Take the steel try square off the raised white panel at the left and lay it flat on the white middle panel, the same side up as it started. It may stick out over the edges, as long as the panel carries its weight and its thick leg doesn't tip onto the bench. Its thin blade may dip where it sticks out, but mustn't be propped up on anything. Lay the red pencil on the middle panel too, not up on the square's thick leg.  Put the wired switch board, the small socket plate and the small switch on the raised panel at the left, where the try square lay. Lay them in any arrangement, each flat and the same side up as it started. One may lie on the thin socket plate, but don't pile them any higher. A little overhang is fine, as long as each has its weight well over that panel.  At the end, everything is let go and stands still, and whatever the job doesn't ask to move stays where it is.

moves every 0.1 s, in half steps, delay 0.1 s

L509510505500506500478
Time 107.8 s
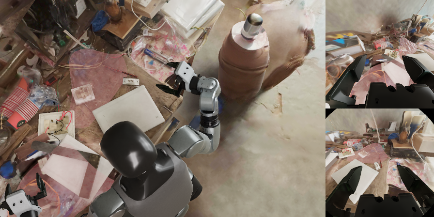C571 R496814390412529539542507591082e535823334 L395797298468527591594496535082e433815249

L516520509497512501478
L527532517496522503488
L533540523495528504500
L542546523497530505500
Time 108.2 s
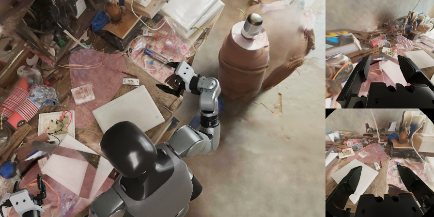C571 R496814390412529539542507591082e535823334 L399803300477529593597495525060e437817248

L548546521497530505500
L557544520494530506500
L566542520494532506500
L550528516496524507500
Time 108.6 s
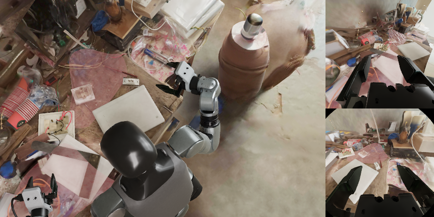C571 R496814390412529539542507591082e535823334 L409812303494531595600496508060e444820246

L552526513497520505500e537498482
L560530512496522507500e544496478
L564528512498522504500
L567524516499524506500
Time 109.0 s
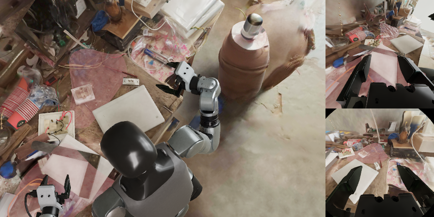C571 R496814390412529539542507591082e535823334 L418818305504534594600498496060e452821244

L570528513497522505500
L569530510497522505500
L548518508499516506500e528484481
L533520507499512506500e521482482
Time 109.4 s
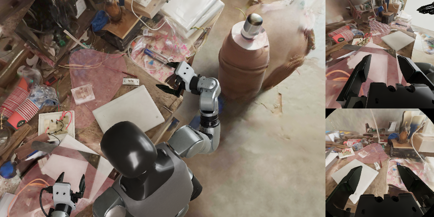C571 R496814390412529539542507591082e535823334 L429823306514536592599499485060e459820242

L528522506501510503500
L526522507502508501500
L520522504499506502500
L519518503499506502500
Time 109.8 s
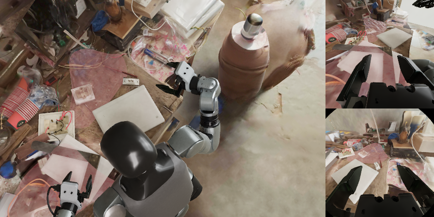C571 R496814390412529539542507591082e535823334 L433827307518537591598500481060e462818241

L515516501e507488490
L515514501499506502500e506486489
L512512502
L513510505
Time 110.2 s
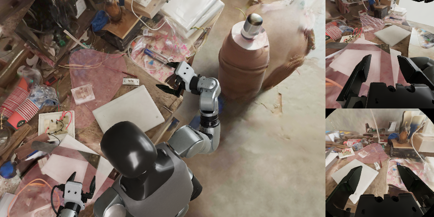C571 R496814390412529539542507591082e535823334 L435830307520538590597501478060e464817240

L511510501
L509504500
L504500500
hold
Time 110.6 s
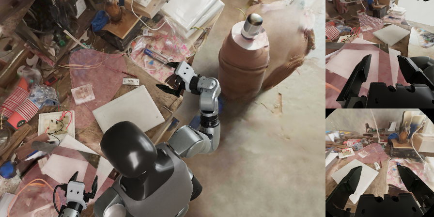C571 R496814390412529539542507591082e535823334 L436831307521538590597501478060e465817240

hold
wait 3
R483510511498498495460 L504512502496502503500
R465520522494494490460 L503524504490500506500
R450532534492492485463 L502532505485500506500
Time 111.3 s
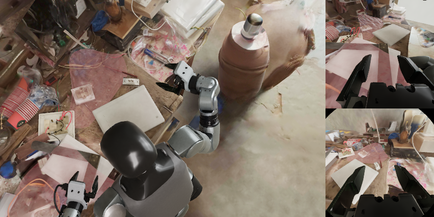C571 R493815392412531537541506591048e534823336 L436833308520540590597502477060e465817240

R443542537490492481482 L502532505484500505500
R448542533490492481493e492482544 L503528504486500504500
R446542532491492479500e488480543 L503522504489500503500
R442542532490492481500 L501520503491500504500
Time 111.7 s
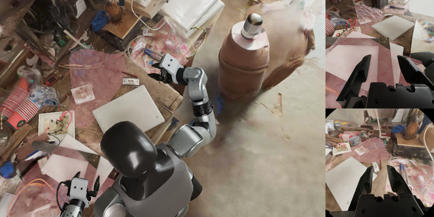C571 R484822398415543531537506593031e532820344 L437837308519547586597503477060e464817240

R444536528492492485500 L501516503492500502500
R447540530494496478500 L501512503495500502500e489492492
R444540531495496477500 L501508503e489490492
R446536528496498477500 L502504501497500501500
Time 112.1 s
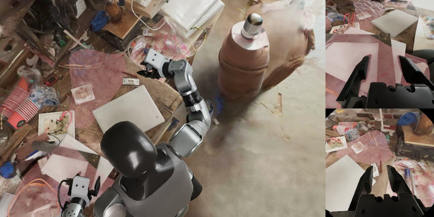C571 R473828403419553524533507594031e526817352 L437840309518552584597504477060e463817239

R447540526495502477500
R441540525496504475500
R445536522496504475500
R455548516496502477500 L502500501501500498460
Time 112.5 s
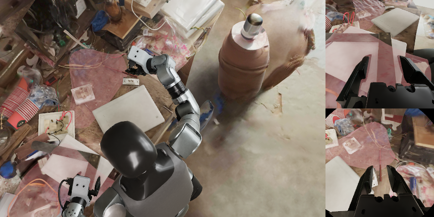C571 R462835407427565523534505594031e517814358 L437840309517552584597504478060e462816239

R465552515499502481500 L502500501501500498460
R467550514500502487500 L502500501501500498460
R477526513502502492500 L500500500501500498467
R486506508 L500500500501500498467e494492494
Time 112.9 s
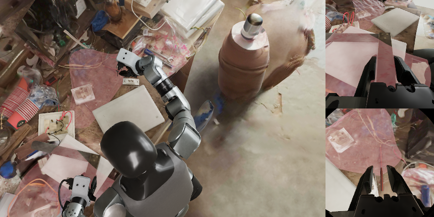C571 R457845408434572522536505593031e510813359 L437840309517552584597504478033e462816238

R492490507 L500500500501500498467e494492494
R490486506
R488484505
R488484505 L502488501504500497490
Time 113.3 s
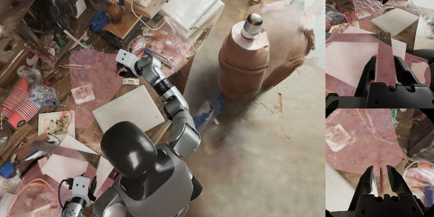C571 R458846409435573522537505593031e509812359 L437840309518552584597503478033e462815238

R488484505 L502476501509500496490
R488484505 L500476500508500498490
R488484505 L500470504511502501490
R488484505 L500470504511502501490
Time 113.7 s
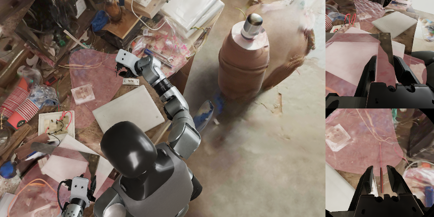C571 R458846409435573522537505593031e509812359 L437838308518549585598501479033e462815238

R490484506 L500470504512502500490
R494488503 L501474503512502500490
R496492503 L501474503511502501490
R496494503 L500474504511502501490e496488491
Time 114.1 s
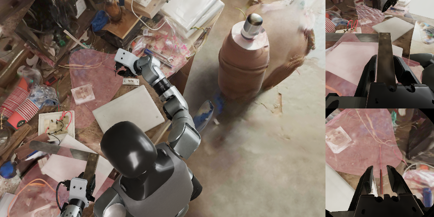C571 R457845409435572522536504593031e509812360 L437835308519545587598500479033e462814237

R496494503 L500474504511502501490e494486490
R497494501 L500478504508502502490
R497494501 L497486505507500504490
R496494503 L498490504
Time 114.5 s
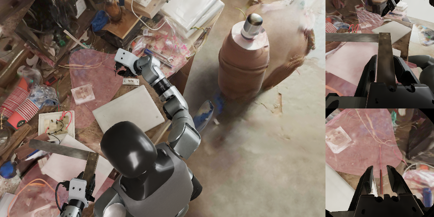C571 R457845409435572523536504593031e509812360 L437832308520542588598500478033e462813236

R497494501 L501492503
R497496501 L501492503
R497494501 L500492504
R497494501 L500492504
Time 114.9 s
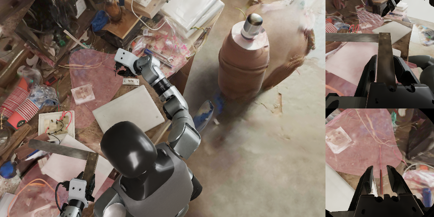C571 R457845409435572523536504593031e509812360 L437832308519542589598501478033e462813236

R497494501 L500492504
R499494502 L500492504
R497496501 L500492504
R497496501 L501492503
R499494502 L501494503
R499494502 L499496502
R499494502
R498496504
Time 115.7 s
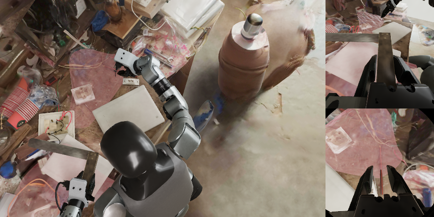C571 R457845409435572523536504593031e509812360 L437832309520542589597502478033e462813236

R498496504
R499496502
R499496502
R499494502
R499496502
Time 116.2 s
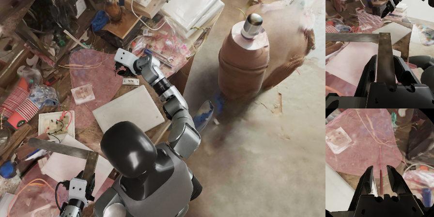C571 R456845409434572523536504593031e508812360 L437831309519541589597503478033e460814237

R499496502
R499496502
R499496502
R499496502
R499496502
R499496502
R494508503501500498500 L508494515499508497490
R489518508 L514490533499516497490
R488530509500502496500 L536494551497526494490
R489534508 L550502559493532492490
R493526505 L544508545492526493490
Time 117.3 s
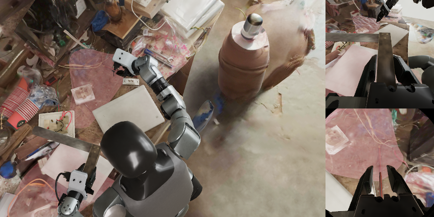C571 R455849410436573523537503593031e506811360 L440830317531541585593503464033e451816240

R496520503499500497500 L548514542491526495490
R495518502 L553518545491528495490e431506542
R494514499 L549514540492526498490e436502542
R496510500499498497500 L552520538489526496490
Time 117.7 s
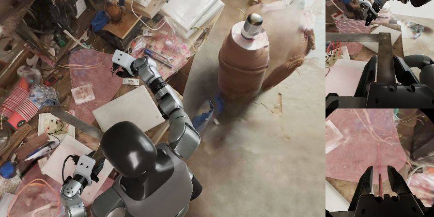C571 R454851411436573524537502593031e504811360 L448831325545544577586502449033e439819248

R499512497 L557522545489528496490
R500514496 L551520539489526499490
R503512495 L553526536487526500490
R504512493 L554528543487528502490
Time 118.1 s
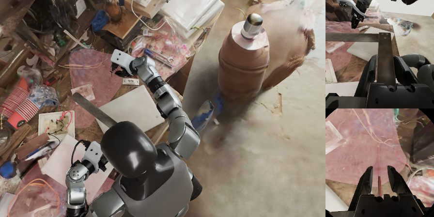C571 R453851412436573523536502593031e503810360 L457833333558547567576498436033e431821260

R504512493 L546522541491526504490
R504512493496502498470 L546536537489524503490
R504512493496502498470 L544542540488524505490
R504512493496500498484 L537534536493522505490
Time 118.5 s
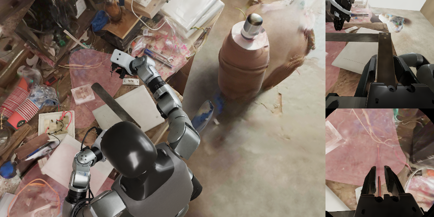C571 R453851412436573524537501593006e503810360 L466837341567550555565496424033e428822272

R504512493495500497495 L521544520494514506490
R504512493495500497495 L509554509497506505490
R504512493496500498495 L502546508502504505490
R504512493 L501536507
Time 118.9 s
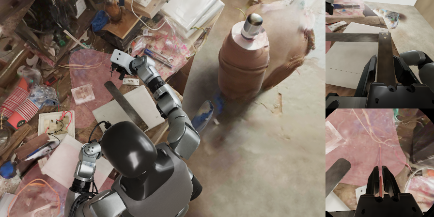C571 R453851412436573524537502593006e503810360 L469846343569554549561494421033e429824277

R504500493 L501516507
R504488493497500501495 L500506504
R503466495500500504495 L499502502499500502514
R501450498503500506495 L499502502499500502514
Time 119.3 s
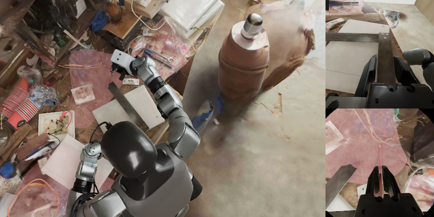C571 R454849411436574523537502593006e504810360 L469847344569553549560496420034e430824277

R498458499502500505495 L499502502499500502512
R498478499 L497502501
R501494498 L496502503
R498494499 L497494501
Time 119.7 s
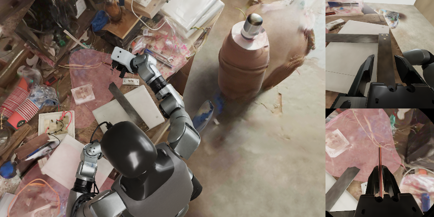C571 R454845411435573524537502593006e505810361 L469847344570552549560496420046e430824277

R497494501 L496486500
L495476502500500500500
L495474502
L495476502
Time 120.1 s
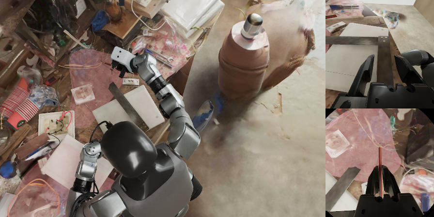C571 R454844411435572524536502593006e505810361 L469844344570551549559496420046e430824278

L496480500500498500500
L495482502
L495484502
L495484502
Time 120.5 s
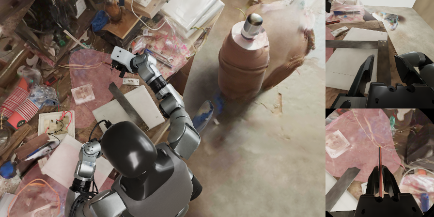C571 R454844411435572524537502593006e505810361 L469840344571550550559496420046e429823278

L497486501500500500500
L496492500
L495496502
L495498502
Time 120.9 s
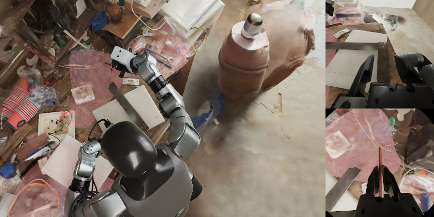C571 R454844411435572524537502593006e505810361 L469839344571550550559496420046e429823279

hold
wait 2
L496500503
hold
hold
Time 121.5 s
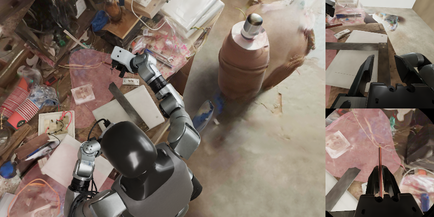C571 R454844411435572524537502593006e506810361 L469838344571550550559496420046e429823279

hold
R518498485500502500495 L479492497504492497535
R534496466 L461482497507484495535
R547494451501504503495 L444470494512478491521
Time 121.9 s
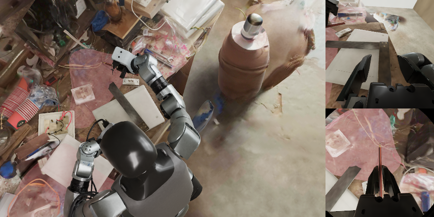C571 R457845409436573524537502593006e509813359 L466838344569549553563496422077e429823276

R550490445503504504495 L437462498516476488500
R547488448503504504495 L440466497516476488500
R543486446503506504495 L440466501516474491500
R548488442502510505495 L437466502515474492500
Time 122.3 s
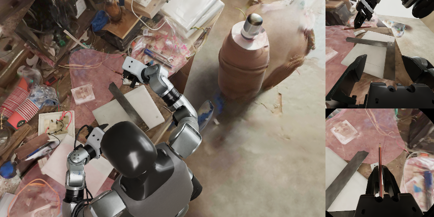C571 R466844399435572526540502592006e518819352 L455833343563539567574496433081e429823269

R546490445502510505495 L440468501513474493500
R542484443505516507495 L442476510509472496500
R541482441507520508495 L443484517506468497500
R540482444507522508495 L449488518505470498500
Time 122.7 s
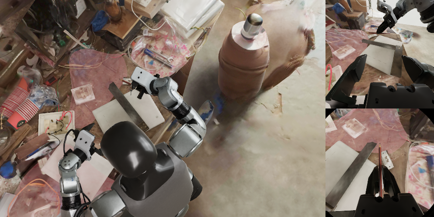C571 R472842387434568531546504589006e525824343 L446828345552533579584498445081e431823266

R539490446507526504495 L451498528500466500500
R538500439504530500495 L449502538495462502500
R529526452496524491495 L451508548490458501500
R519542474491512484495 L454516550486456504500
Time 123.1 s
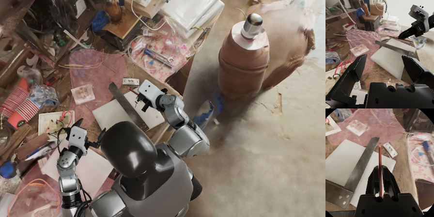C571 R478841378438566542558503581006e526827333 L437827352533533589594499465081e432825271

R512550491488506480495 L461524554482456504500
R511550492487504482495 L465528556479456505500
R510534494491502488495 L468534558475458504500
R510522494493502492495 L469536556475458504500
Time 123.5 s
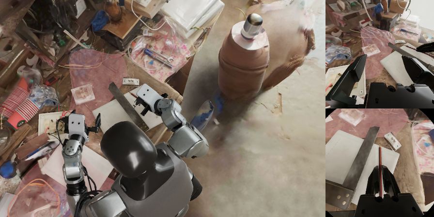C571 R478847377444573540560502580006e526828332 L432828363510540591599497490081e434826283

R507512495496502495520 L469538556473458504500
R506510494497502496520e493504487 L469538556474458502500
R508510493497502496514e492506485 L468536558474458502500
R509510496 L468536558474458502500
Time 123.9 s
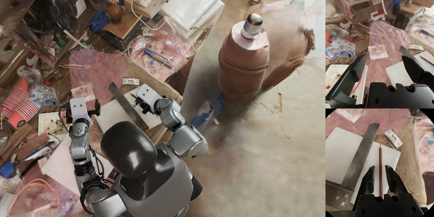C571 R478847377445574539560503580024e525828332 L428833375489552585599497515081e440824298

R508502498501502498500 L470546547477464501500
R506496497502500501500 L475552534481472501500
R506494494504500502500 L479546525487478502500
R509496496 L489528519494486503500
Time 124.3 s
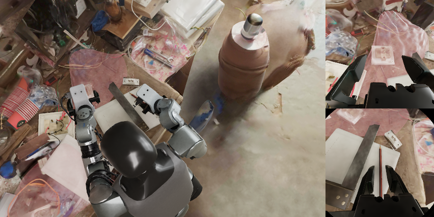C571 R478846377444572540560502580024e524828331 L425841382475562574594498533081e445820307

R509490496503502504500 L493510512498494504500
R508486498503504506500e495504479 L496498507
R509484496505504507500e493506476 L499490506502502505500
R510488499505504503500 L500490504502502505500
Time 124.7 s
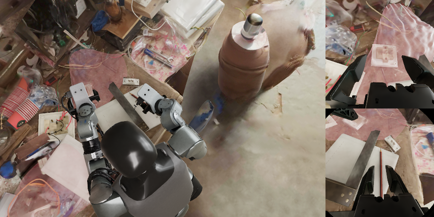C571 R478843377440568542560503580024e524828330 L424844383473563572593498537081e446819309

R512490500505502503500 L500490504502502505500
R508492498503502504500 L502490505502502505500
R508490498503502504500 L502490505502502505500
R507492495503502504500 L502490505502502505500
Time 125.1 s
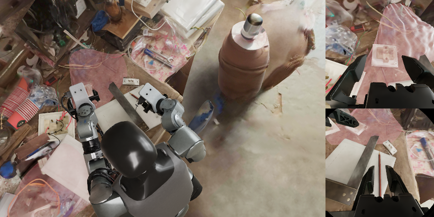C571 R478839378438564545560502580024e523829328 L424844383473563572593498537081e446819309

R507498495e488504480 L502490505502502505500
R507504495e489504483 L502490505502502505500
R510508499498504495500 L500490504
R509510496 L500494504
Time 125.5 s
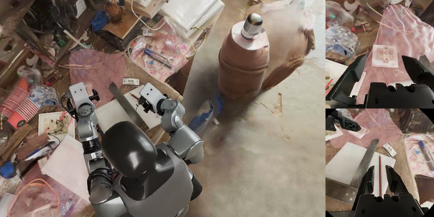C571 R478838378437562546560502580024e522829326 L423843383472563573593499536081e446819309

R506510494 L501496503
R506510494
R506510494
R506510494
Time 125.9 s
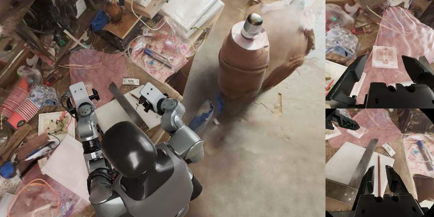C571 R478838378437563546560502580024e522829327 L423842383472562573593500536081e445819309

R504510493
R506510494
R506510494
R506510494
R506510494
R506510494
R504510493
R504510493
R506510494
R506510494
R506510494
R506510494
R506510494
R506510494
R506510494
R506510494
R503508495
R502506496
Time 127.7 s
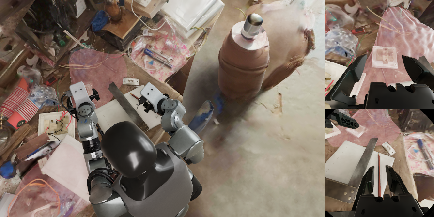C571 R479839377438564546561502579024e522829327 L424842383472562573593500536081e445819309

R502504496
R502504496
R501502498
hold
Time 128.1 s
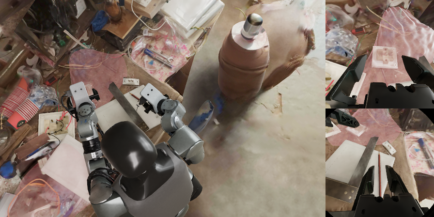C571 R479839377438564546561502579024e522829328 L424842383472562573593500536081e446819309

hold
R492500519497492496528 L502512501
R483498536497484494528 L504524502498498499500
R472500555491476491515 L504532505
R467506560488472489500 L503538504498496499500
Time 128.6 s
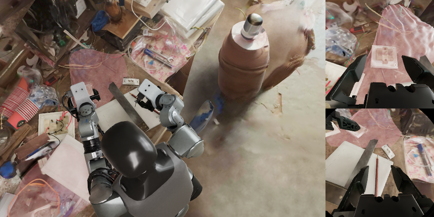C571 R476838383437566540553500585052e522827335 L424845384472563573593500536081e446819309

R478506545489480492500 L499526502
R481508535489476492500 L499522502
R477502538493470492500 L497520501498500499500
R476498544495464493500 L499520502
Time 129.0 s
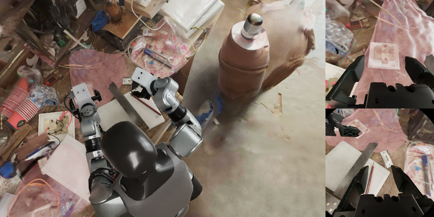C571 R471838391436572527539500592052e520822347 L424849385471563572593500538081e447820309

R477500538493462492500 L499514502
R481518531494466494500 L496504503
R484532525496470495500
R488528514496480498500e504482518
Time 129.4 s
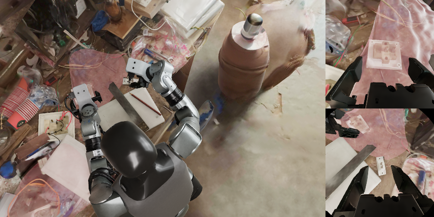C571 R468842397436576510519503598052e518817355 L424851385472564571593500537081e447819309

R493508510499490502500e508484514 L498498499499498502460
R494496503 L498498499499498502460
R490492501 L498500499500500500460
R495490504 L498498499500500500460
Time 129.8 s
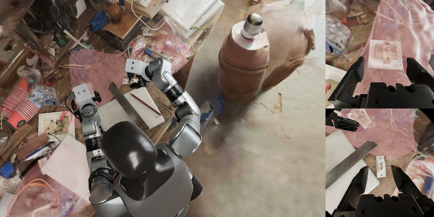C571 R467844398437577507514503599052e519816356 L424851385471564571593500537074e447819309

R495490504 L498498499500500500460
R495488504 L498486499504500502490
R497488505 L499474502
R495488504 L497478501
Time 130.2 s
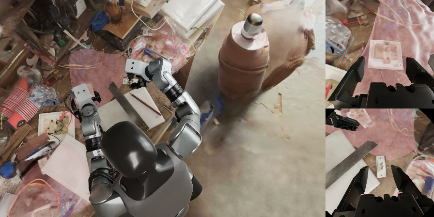C571 R467844398437577507514503599052e519816356 L424849385471563572593500537074e447819309

R495488504 L498482499504498502490
R497488505 L500478500
R495488504 L500478500506500501490
R495488504 L503482499
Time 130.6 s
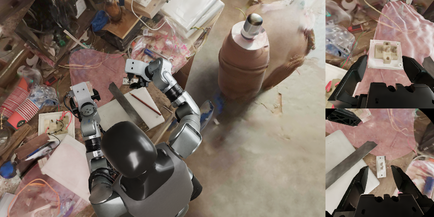C571 R467844398437577506514503599052e519815356 L424846385470561573593501537074e447819309

R497488505e510490507 L501484498
R495488504e511488508 L501484498503500499490
R495490502 L500482500
R493492501 L500486500
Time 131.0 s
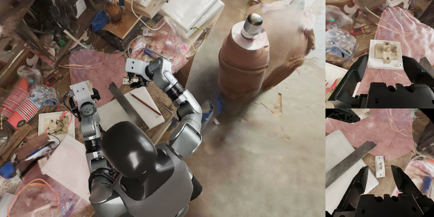C571 R467844398437577507514503599052e520814357 L424843385470560575593501537074e447820309

R497490505 L501494498
R499490506
R499490506
R497490505
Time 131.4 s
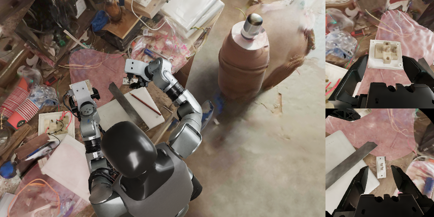C571 R467844397437577506514503599052e520814357 L424842385470559575593501537074e447820309

R499490506
R499490506
R497490505
R498490504
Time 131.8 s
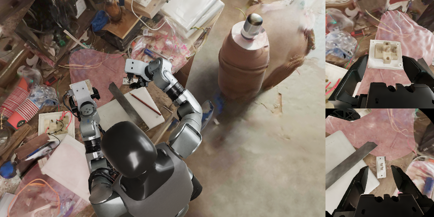C571 R467844398436577506514503599052e520814357 L424842385470559575593500537074e447820309

R498490504
R497490505
R499492506
R500492504
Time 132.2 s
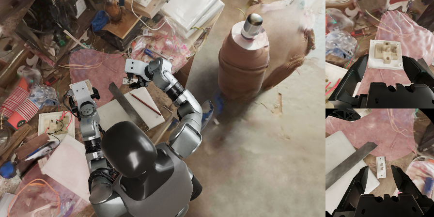C571 R467844398436577506514503599052e520814357 L424842385470559575593500537074e447820309

R497492505
R497490505
R498490504
R498490504
R497490505
R499492506
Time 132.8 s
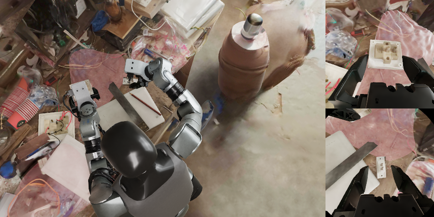C571 R467844398436577506514503599052e520814357 L424842385470559575593500537074e447820309

R500492504
R497492505
R497490505
R497490505
R497490505
R498490504
R497490505
R494502506502502501490 L503496490504508502490
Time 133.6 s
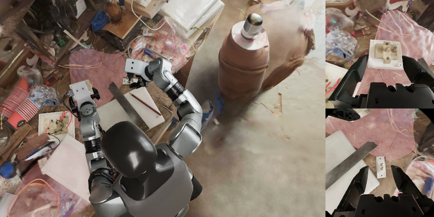C571 R467844398436577506514503599052e520814357 L424842385470559575593500537074e446820308

R493514510501504498490 L508492481505516503490
R491524509501504494495 L515488472509528505490
R489530508500502491500 L527484467511536504490
R492528507500502491500 L528482461511540504490
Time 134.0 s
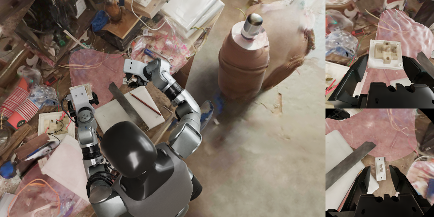C571 R466847398438578507516503599043e518815357 L424842379478556580597502526074e443823302

R494524506501500494500 L532480463512542502490
R498516504 L530480462513542500490
R498508504 L529482459514540499490
R496502503 L528480456514540499490
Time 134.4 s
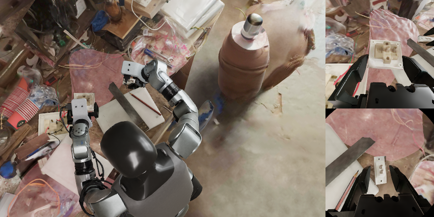C571 R465851399440580507516503599043e516815357 L428840371498552586600502502074e436826291

L529480452514540499490
R499500502501500498460 L527478442513540498490
R499500502498500499460 L528476436513540498490
R499498502500500500473 L525472429510534499490
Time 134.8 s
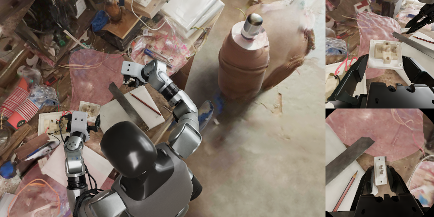C571 R465851399441580507516503599027e516815357 L433839360520548586597501477074e432825278

R499498502500500500475 L521472427507528499490
R499498502500500500475 L518474433504522500490
R499498502500500500475 L514476432504518502490
L513476430501514503490
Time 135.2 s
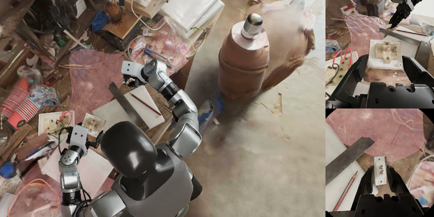C571 R465851399441580507516503599027e516815357 L437836346533547582592501462074e430822266

L512476424500514504490
L506480451503508504490
R499490502501502503490 L504482450502506505490
R500482500502502505490 L506482439499504506490
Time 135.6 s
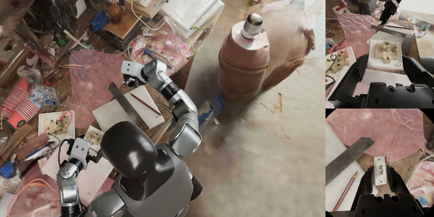C571 R465851399441580507516503599026e516815357 L440834335538548579590502456074e431818255

R499474502502500508490 L508482422496506507490
R499480502503500506490 L503482452499504506490
R499470502501500510490 L502486451498506508490
R498460499501500514490 L504492438495506509490
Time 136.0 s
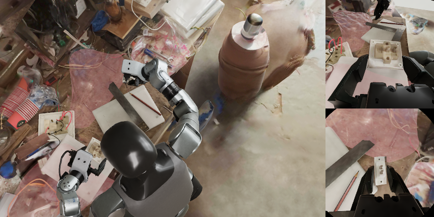C571 R465848399439578509516502599026e517814357 L442832325540551576588504452074e436813246

R498456499500500516490 L505498432493506510490
R498470499500500512490 L497516455493504517490
R499484502501502507490 L492540473489502519490
R500494500 L493550483487500516490e496480491
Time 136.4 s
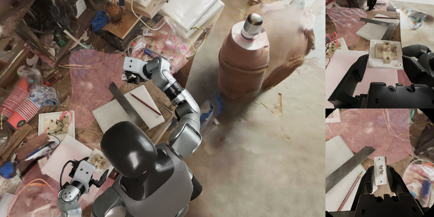C571 R465843399434574509516502599026e518814357 L444834315540557572585506448074e440809239

R500496500 L492548489487498511490e488482498
L493532492490498506490
L494518494494498503490
L494508494496498503514
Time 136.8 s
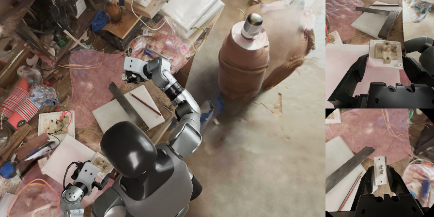C571 R465842399434574509516502599026e519814357 L444840314538562569585506448074e439807239

L492508493496498503509
L492506493496498503507
L491506495
L492506493
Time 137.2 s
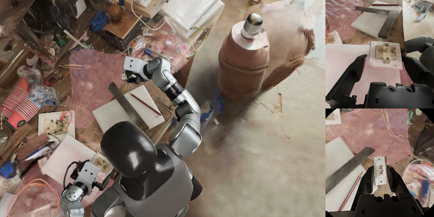C571 R465842399433574509516502599026e519814357 L444840315538562569585507447081e439807239

L492506493
L492508493
L492498493498498499500
L493490492501498498500
L492478493504496497500
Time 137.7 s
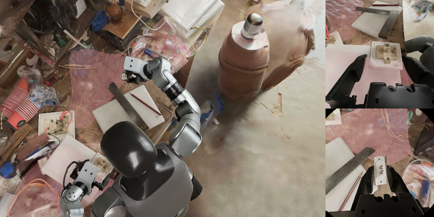C571 R465842399433574509516503599026e519815357 L444839315537562569585507448081e439807239

L496474495505498496500
L495476497505498496500
L494484494
L494488494500498496500e498482492
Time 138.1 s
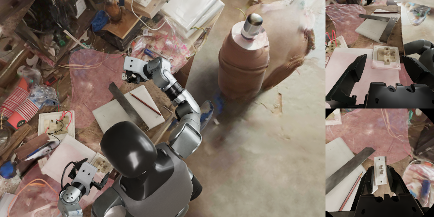C571 R465842399433574509516503599026e519815357 L444834315539558572585508448081e439806238

L495488493500498496500e496478491
L496486495502498496500
L492486498502496496500
L493494496
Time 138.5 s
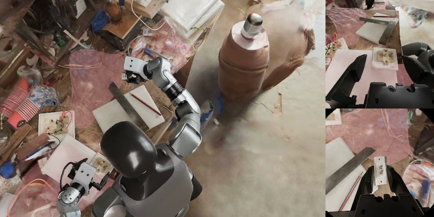C571 R465842399433574509516503599026e519815357 L444831315540555573585507448081e439804237

L494500494
L494504494
L494504494
L494504494
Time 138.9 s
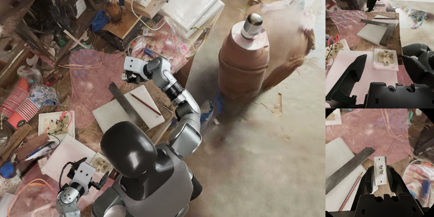C571 R465842399433574509516503599026e519815357 L444831315540555573585507448081e439804237

L494504494
L494504494
L494504494
L494504494
L496504495
L496504495
L496506495
L496504495
L496504495
L495504497
L495504497
L495504497
L496504495
L496504495
L495504497
L495504497
L495504497
L495504497
L495504497
L496504495
R490494476501492498490 L476498485498492499500
R479488455501484498490 L457490474498488499500
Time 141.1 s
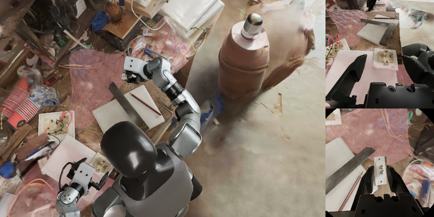C571 R464842399433573509516502599026e519815357 L443831314540555573586506449081e440804237

R468484433501476498490 L441482466498484499500
R466486425501474498490 L436478463498484499500
R467488423501474498490 L432478461498482499500
R467488423502474496490 L430478462500482500500
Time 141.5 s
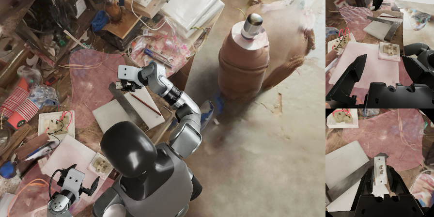C571 R458839386432573499501502600026e518816356 L434828308535555576590504456081e443802235

R467488423502474496490 L431478460498482499500
R467488423502474496490 L431478460498482499500
R468488425504474497490 L432480458498480499500
R468488425503474499490e484492509 L432480458498480499500
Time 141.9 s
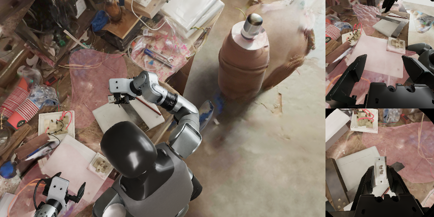C571 R452836373434574488485502599026e516816356 L423824302528555579594503465081e443801234

R468488425503474499490e481490510 L432480458498480499500
R467490418501472498490 L430480457498480499500
R467492418501474498490 L430480457498480499500
R468492421501474498490 L429480459500480500500
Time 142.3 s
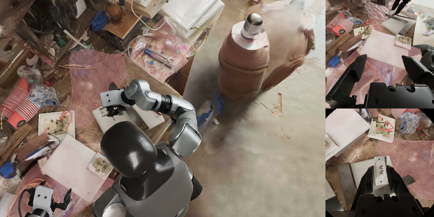C571 R446833359436574479469500595026e512815357 L412821295521556580597501475081e442800234

R470492422501474498490 L431478460501480498500
R471494423502474496490 L430478457501480498500e480470503
R471494423502476496490 L432476458498480499500e478464502
R473496424502476496490 L454482471500486500500
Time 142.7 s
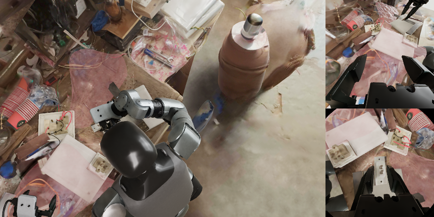C571 R440831345440574469454500589026e504814357 L401819289514556582599499485081e439797235

R473498424503476499490 L475486484502492501500
R472498426503476499490 L489494492
R472498426503476499490 L491494495
R474500427505478498490 L493494496e502480496
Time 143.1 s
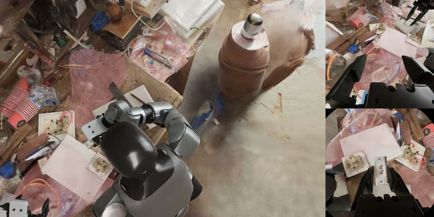C571 R435829331446574460440499580026e495813354 L399818287511556582599498487081e438794235

R477502426505478498490 L495496497e503478495
R477504426504478500490 L493494496
R477504426504478500490 L492492498
R477504426504478502490 L493494496
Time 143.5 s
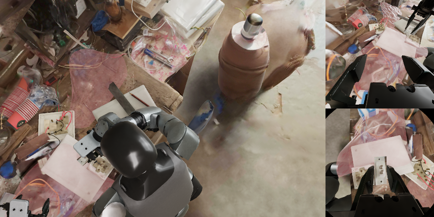C571 R431829317452574453429498570026e487812349 L399818287512556582599498487081e438793234

R477510426504478500490 L493496496
R477516426505478498490 L493496496
R479518438507482499490 L493496496e502482496
R487534461508488498490 L493496496e502480496
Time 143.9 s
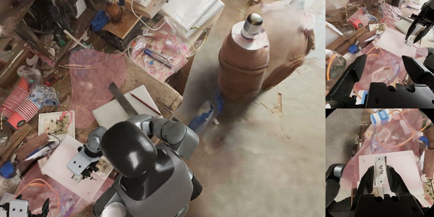C571 R427831303459575449420497560026e481812343 L399818287512556582599498487081e438792234

R493552480511492497490 L493494496
R495552488511496497490 L492492498
R497542494509498496490 L493494496
R496524498505500498490 L491496495
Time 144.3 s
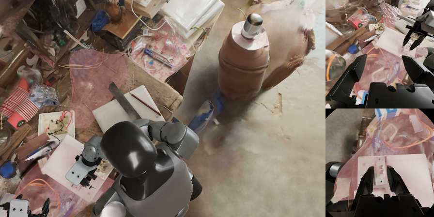C571 R427839301462579451418497558026e480813340 L399818287512556582599498486081e438791234

R496510498 L492496493
R497502496502498501520 L491496495
R497500496502498501520 L493496496
R497500496502498501516 L494496494
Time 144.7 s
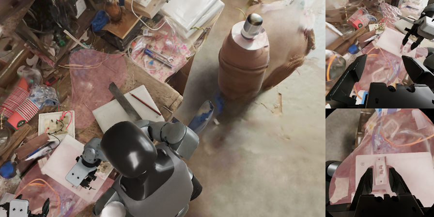C571 R427841301463580452418497558043e480813340 L399818287512556582599498486081e438791234

R497500496 L494496494
R497498496 L491496495
R497498496 L493496496
R497498496 L494496494
R497490496501500503500 L493494496
R497480496498500504500 L494494494
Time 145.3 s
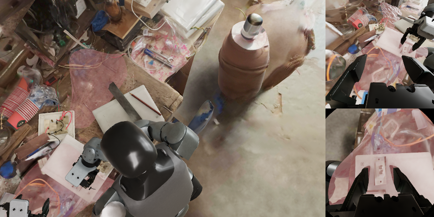C571 R426841301463580452418497558045e480813340 L399818287512556582599498487081e438791234

R498470495497500505500 L494494494
R497468496494500506500 L493496496
R496472498495500504500 L493496496e501484498
R496476498 L493496496e501482498
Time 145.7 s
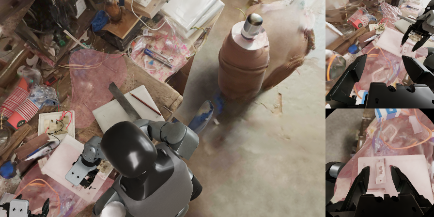C571 R426836301461578450418496558045e480812340 L399818287512556582599498487081e438790234

R496478498498500504500 L493494496
R499480497 L490492497
R499480497496498503500 L491494495
R499482497 L491496495
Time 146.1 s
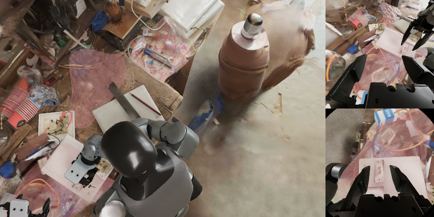C571 R426833301460577449418495558045e479811341 L399818287512556582599498486081e438789234

R497488496 L491496495
R497492496 L491496495
R497496496 L493496496
R499496497 L493494496
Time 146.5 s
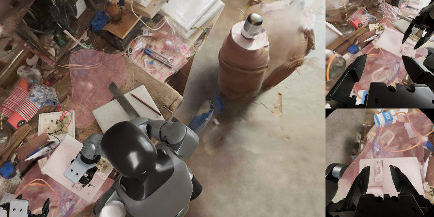C571 R426832301460576449418496557045e479810341 L399818287512556582599498487081e438789234

R499498497 L493494496
R499498497 L491496495
R497498496 L491496495
R499498497 L493496496
R499498497 L493496496
R499498497 L493494496
R497498496 L494494494
R497498496 L494494494
R499498497 L493494496
R499498497 L491496495
R499496497 L491496495
R499498497 L491496495
L493496496
L493496496
L495496497
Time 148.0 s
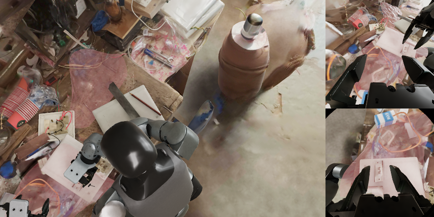C571 R426832301460576449418496557045e479810341 L399818287512556582599498487081e438789234

R499498497 L495496497
L495496497
L495496497
L495496497
L495496497
L495496497
L496498498
hold
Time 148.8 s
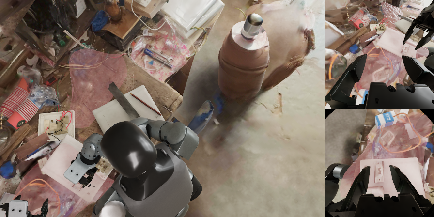C571 R426831300460576448418496557045e479810341 L398817287511556582599499488081e438788234

hold
hold
R485500524498508499529
R472500546498514499529
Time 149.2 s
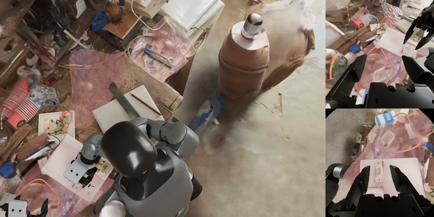C571 R426831301460576448419496558058e479810341 L398817287511556582599499488081e438788234

R462502566496518498516
R461504572497518496500
R460506574496518495500
R473504549496512498500
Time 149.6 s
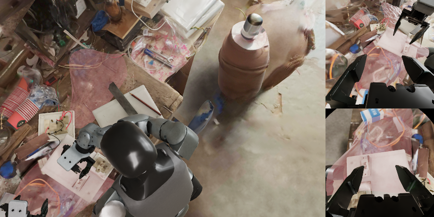C571 R419832314455576453426498567073e479808344 L398817287511556582599499488081e438788234

R473504549496512498500
R467502557496514498500
R459504571495518497500
R461506576495520497500
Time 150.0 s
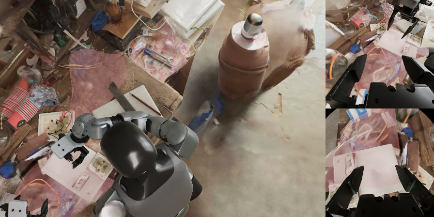C571 R413833323453576455432501573073e477806345 L398817287511556582599499488081e438788234

R462506577495522497500
R469506565495520497500
R471506566494522499500
R470506568493526501500
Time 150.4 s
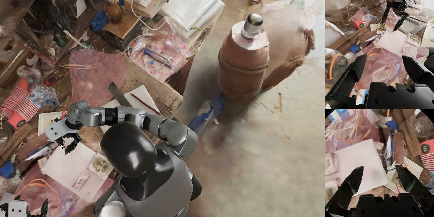C571 R407834335449575459442505581073e475801346 L398817287511556582599499488081e438788234

R474504568492528502500
R480504562490528501500
R488500555492528502500
R494500549491530504500
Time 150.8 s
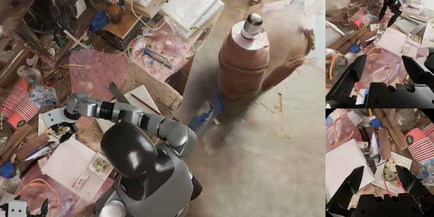C571 R404835346442573465457509590073e474798346 L398817287511556582599499488081e438788234

R500498538492530507500
R504496534492530507500
R506492531495528509500
R507492529495528509500
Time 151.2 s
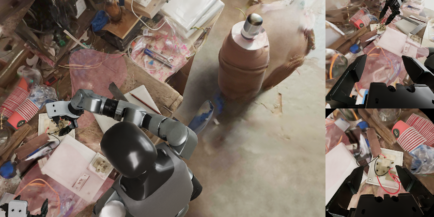C571 R405837353434570472474513596073e476801348 L398817287511556582599499488081e438788234

R504492518499518506500
R500496512500512504500
R500504509501506503500
R502510508501506503500
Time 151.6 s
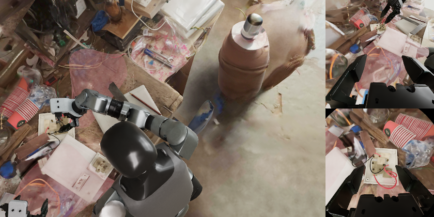C571 R405837355430568478483514598073e479805348 L398817287511556582599499488081e438788234

R501510507500506504500
R499510506500506504500
R499508506500504504500
R498506504
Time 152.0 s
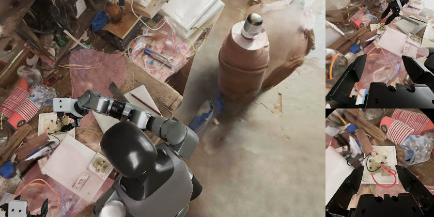C571 R406840356428566480487515598073e480807348 L398817287511556582599499488081e438788234

hold
hold
hold
hold
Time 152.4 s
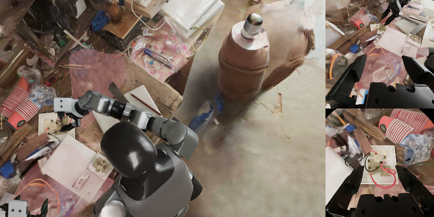C571 R406840357427566481488515598073e480807347 L398817287511556582599499488081e438788234

hold
hold
hold
hold
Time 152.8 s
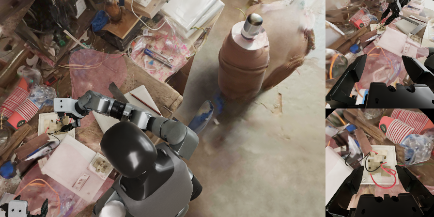C571 R406840357427566480487515598073e480807347 L398817287511556582599499488081e438788234

R499510502
R497520501
R496534500
R496540498
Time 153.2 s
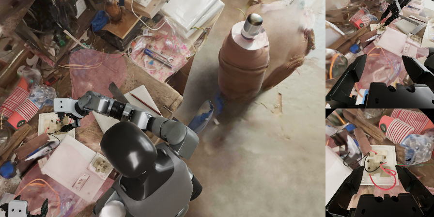C571 R405843357427566481487514598073e479807347 L398817287511556582599499488081e438788234

R496534500
R495524502
R496516503
R499512502
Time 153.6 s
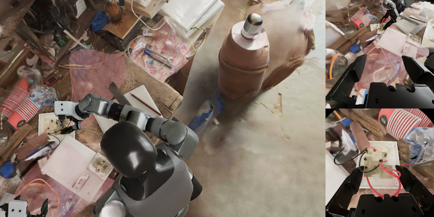C571 R404847357426565481486514598073e478806346 L398817287511556582599499488081e438788234

R503512499
R505512498
R505510498
R506510497
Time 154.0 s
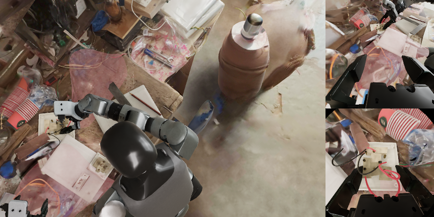C571 R404847357426565481486513598073e478806346 L398817287511556582599499488081e438788234

R506512497497502496460
R506510497499502497460
R506512497497502496460
R505510498497500496460
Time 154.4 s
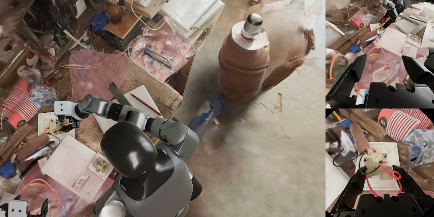C571 R404847357426564481487513598059e478806346 L398817287511556582599499488081e438788234

R507512499497500496460
R507512499497500496460
R519506508
R529502518
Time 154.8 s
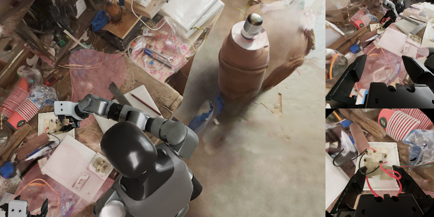C571 R404847357425564480486514598059e480807347 L398817287511556582599499488081e438788234

R541492529498502499490
R544486536
R530486525
R516468513502498505490
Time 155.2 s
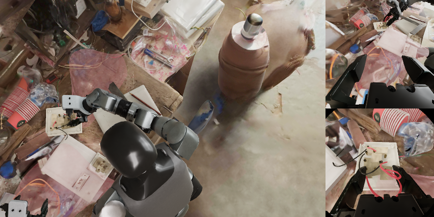C571 R412847364426565482489515598059e485810349 L398817287511556582599499488081e438788234

R507452508501498510490
R503436506502498513490
R500430500500498513490
R496450498497500510490
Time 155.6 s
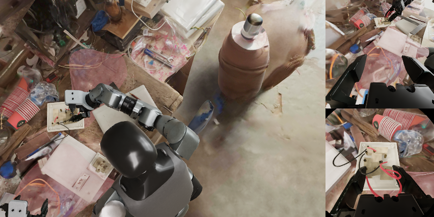C571 R413838364423561481486513598059e487811351 L398817287511556582599499488081e438788234

R498474499
R497490501
R497488501
R497490501
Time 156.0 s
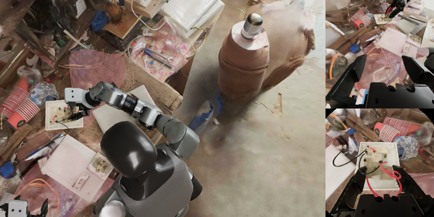C571 R413836364422560481487514598059e488811352 L398817287511556582599499488081e438788234

R497490501
R497492501
R497492501
R497492501
R496492503
R497494501
R497494501
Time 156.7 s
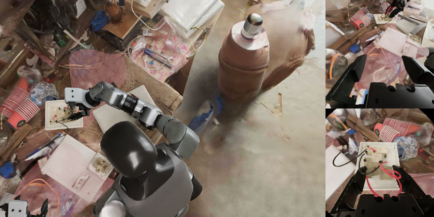C571 R413836364422560481487514598059e488811352 L398817287511556582599499488081e438788234

R497494501
R497494501
R497494501
R497494501
R497494501
R497494501
R497494501
R497494501
R497496501
hold
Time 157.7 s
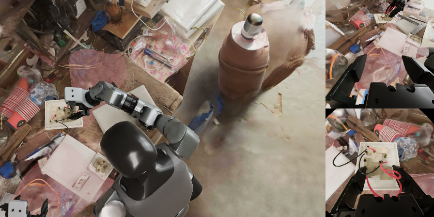C571 R413835364422559481487514598059e488811352 L398817287511556582599499488081e438788234

hold
hold
R501494482503496499490
R502492462505492498490
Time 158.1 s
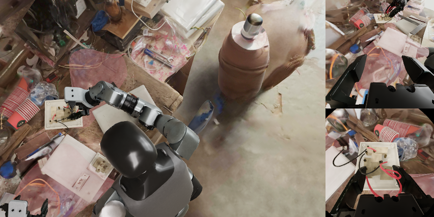C571 R413835364422559481486514598059e488811351 L398817287511556582599499488081e438788234

R507490438508486498490
R509496425509486496490
R507500449508490498490
R507500454508490498490
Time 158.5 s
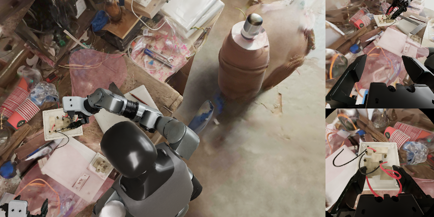C571 R413832352423559475477511597059e488813350 L398817287511556582599499488081e438788234

R508500447509486496490
R509500441511480497490
R508500443510476499490
R507500449508474498490
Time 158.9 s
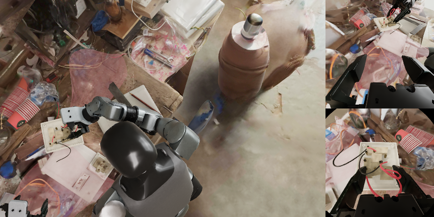C571 R414831343427561470467506594059e487813348 L398817287511556582599499488081e438788234

R504498455508472498490
R502496458507472499490
R503496461504470500490
R504498463504470500490
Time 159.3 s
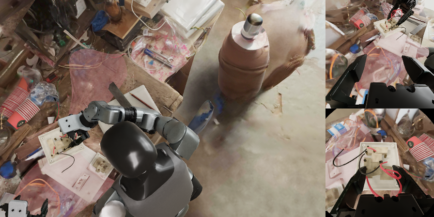C571 R414829335433562460451502587059e486812349 L398817287511556582599499488081e438788234

R503498465504470500490
R503498465504468500490
R502498467503468499490
R501500469503468499490
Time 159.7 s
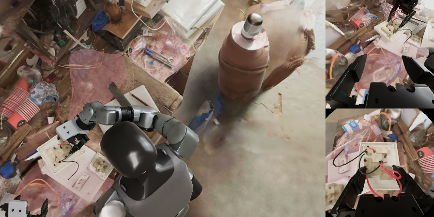C571 R414828329441563449434499575059e484809350 L398817287511556582599499488081e438788234

R500502470503470499490
R502508471504470502490
R501512469504468502490
R502530476502476501490
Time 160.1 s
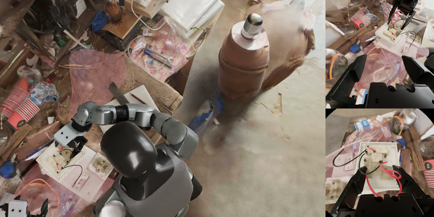C571 R414828323451564440421496561059e482807350 L398817287511556582599499488081e438788234

R501546482503482499490
R502550492501492498490
R502548501
R500530504
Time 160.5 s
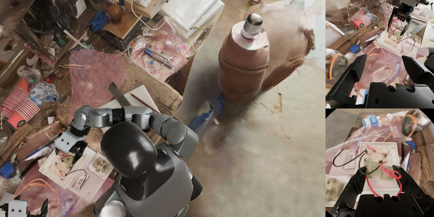C571 R414835320457564437416496554059e481807349 L398817287511556582599499488081e438788234

R498516504
R499508502500502500514
R500506500500502500512
R501506503500502500509
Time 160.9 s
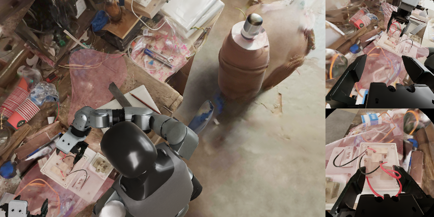C571 R414836320457564437416495553069e481808348 L398817287511556582599499488081e438788234

R501508503
R501508503
R503508504
R503496504
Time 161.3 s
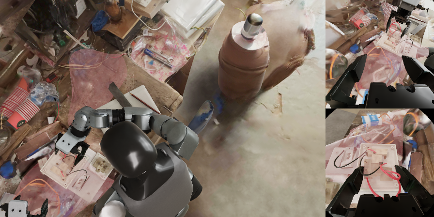C571 R414835320456564437415495553069e481808348 L398817287511556582599499488081e438788234

R503482504
R501448503496504498500
R500416504493504501500
R501438503491504500500
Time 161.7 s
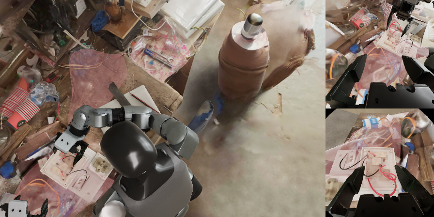C571 R414827320456563437415494553069e480806349 L398817287511556582599499488081e438788234

R503474504492504498500
R503500504495504497500
R500502504
R500504504
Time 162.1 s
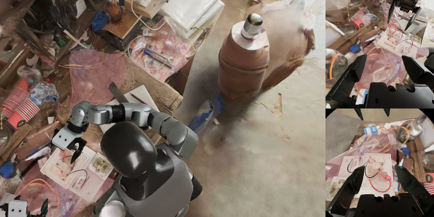C571 R414823320455562435415495553069e480804350 L398817287511556582599499488081e438788234

R502506505
R502504505
R502504505
R501506507
R499506506
R499506506
R502506505
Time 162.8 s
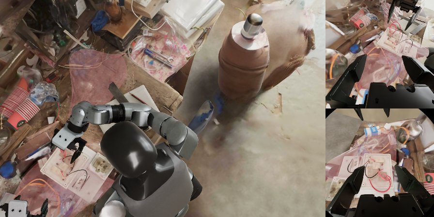C571 R414823320455562435416495553069e480804350 L398817287511556582599499488081e438788234

R500504504
R500504504
R502506505
R500504504
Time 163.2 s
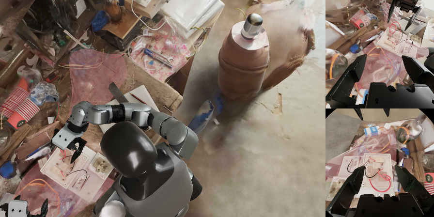C571 R414823320455562435416495553069e480804350 L398817287511556582599499488081e438788234

R500504504
R500504504
R500504504
R500504504
R500504504
R501504503
R501504503
R502504501
hold
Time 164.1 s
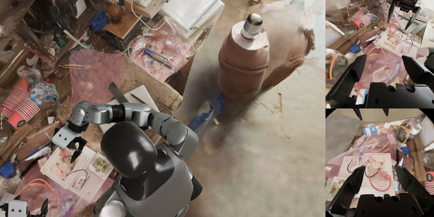C571 R414823320455561435416496554069e480804350 L398817287511556582599499488081e438788234

hold
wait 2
R518500521501504498500
R534498541501510498500
R546496557499514497500
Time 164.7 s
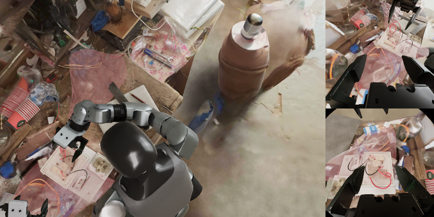C571 R417824325454562437418497557069e483805352 L398817287511556582599499488081e438788234

R550494555498512499500
R552494556497512501500
R552492556497514501500
R552490556497516501500
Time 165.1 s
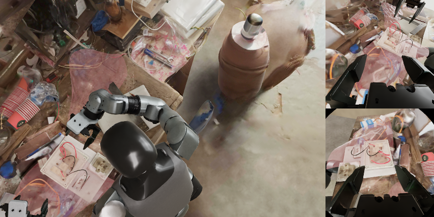C571 R426824336449562441424499565069e493808358 L398817287511556582599499488081e438788234

R552490556497516501500
R554490556497518501500e564492526
R554488556499520502500e564488524
R554488555497520501500
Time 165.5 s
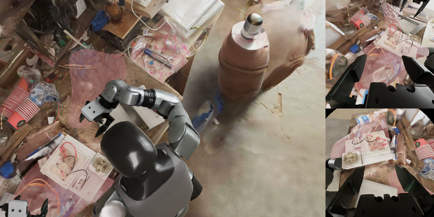C571 R437824347443563447432500573069e505808361 L398817287511556582599499488081e438788234

R551488553497520501500
R552486560497522501500
R554486559499522502500
R556486560499524502500
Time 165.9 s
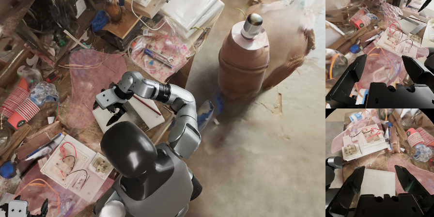C571 R447823357437563454442501582069e516807363 L398817287511556582599499488081e438788234

R555486562499524502500
R555484562499526502500e559478496
R554486564499526502500e557476495
R554486564499526502500
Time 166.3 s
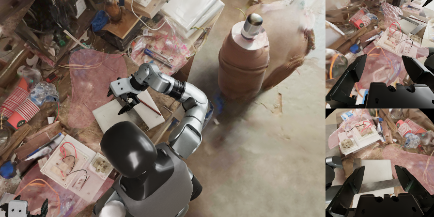C571 R457821367432563464455502589069e526805362 L398817287511556582599499488081e438788234

R550486559498524504500
R537488545501518503500
R532490538501516503500
R529492534500514500500
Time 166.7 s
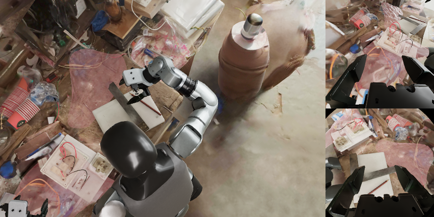C571 R464820375427562471465502594069e532802360 L398817287511556582599499488081e438788234

R531492535500514500500e525478496
R527492530500512500500e522476498
R521494525500510500500
R516496520499508502500
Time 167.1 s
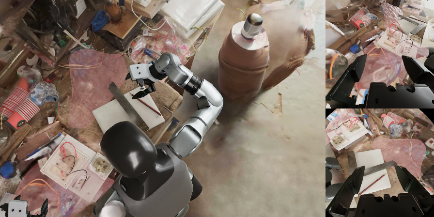C571 R468819379426562475471503596069e535800360 L398817287511556582599499488081e438788234

R516496520500508500500
R516496520500508500500
R516496520500508500500
R517498519500508500500
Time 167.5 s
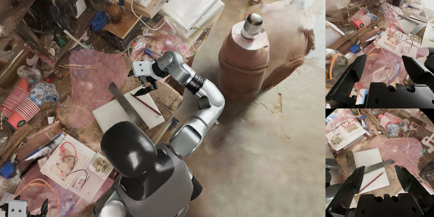C571 R470818382425562478474503597069e536799360 L398817287511556582599499488081e438788234

R513498514501506498500e514482499
R509498509e512482500
R506500506
R504504505
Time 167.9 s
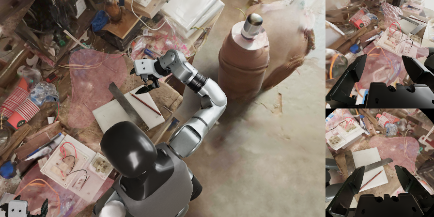C571 R471818382424562479475502597069e538798359 L398817287511556582599499488081e438788234

R505502507
R505502507
R506500506
R506500506
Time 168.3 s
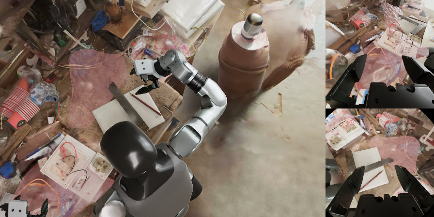C571 R471818382424562479475503597069e538798359 L398817287511556582599499488081e438788234

R506500506
R505500507
R505500507
R505500507
R505500507
R505500507
R504500505
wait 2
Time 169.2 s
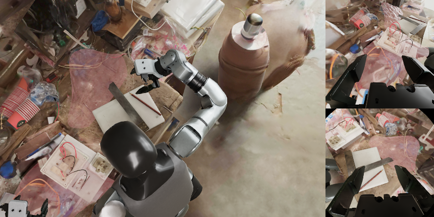C571 R472818383425562479476503597069e538798359 L398817287511556582599499488081e438788234

hold
hold
hold
hold
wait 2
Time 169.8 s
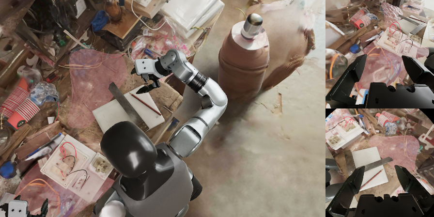C571 R472818383425562480476503597069e538797359 L398817287511556582599499488081e438788234

hold
hold
hold
hold
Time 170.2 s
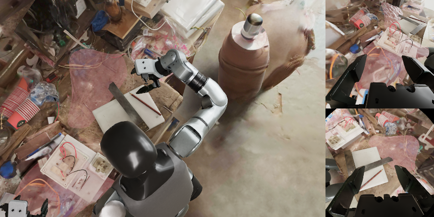C571 R472818383425562480476503597069e538797359 L398817287511556582599499488081e438788234

hold
hold
hold
hold
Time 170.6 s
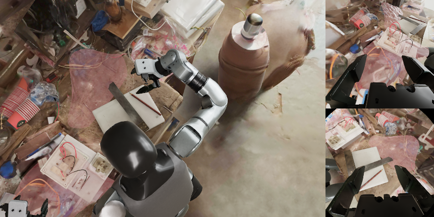C571 R472818383425562480476503597069e538797359 L398817287511556582599499488081e438788234

done
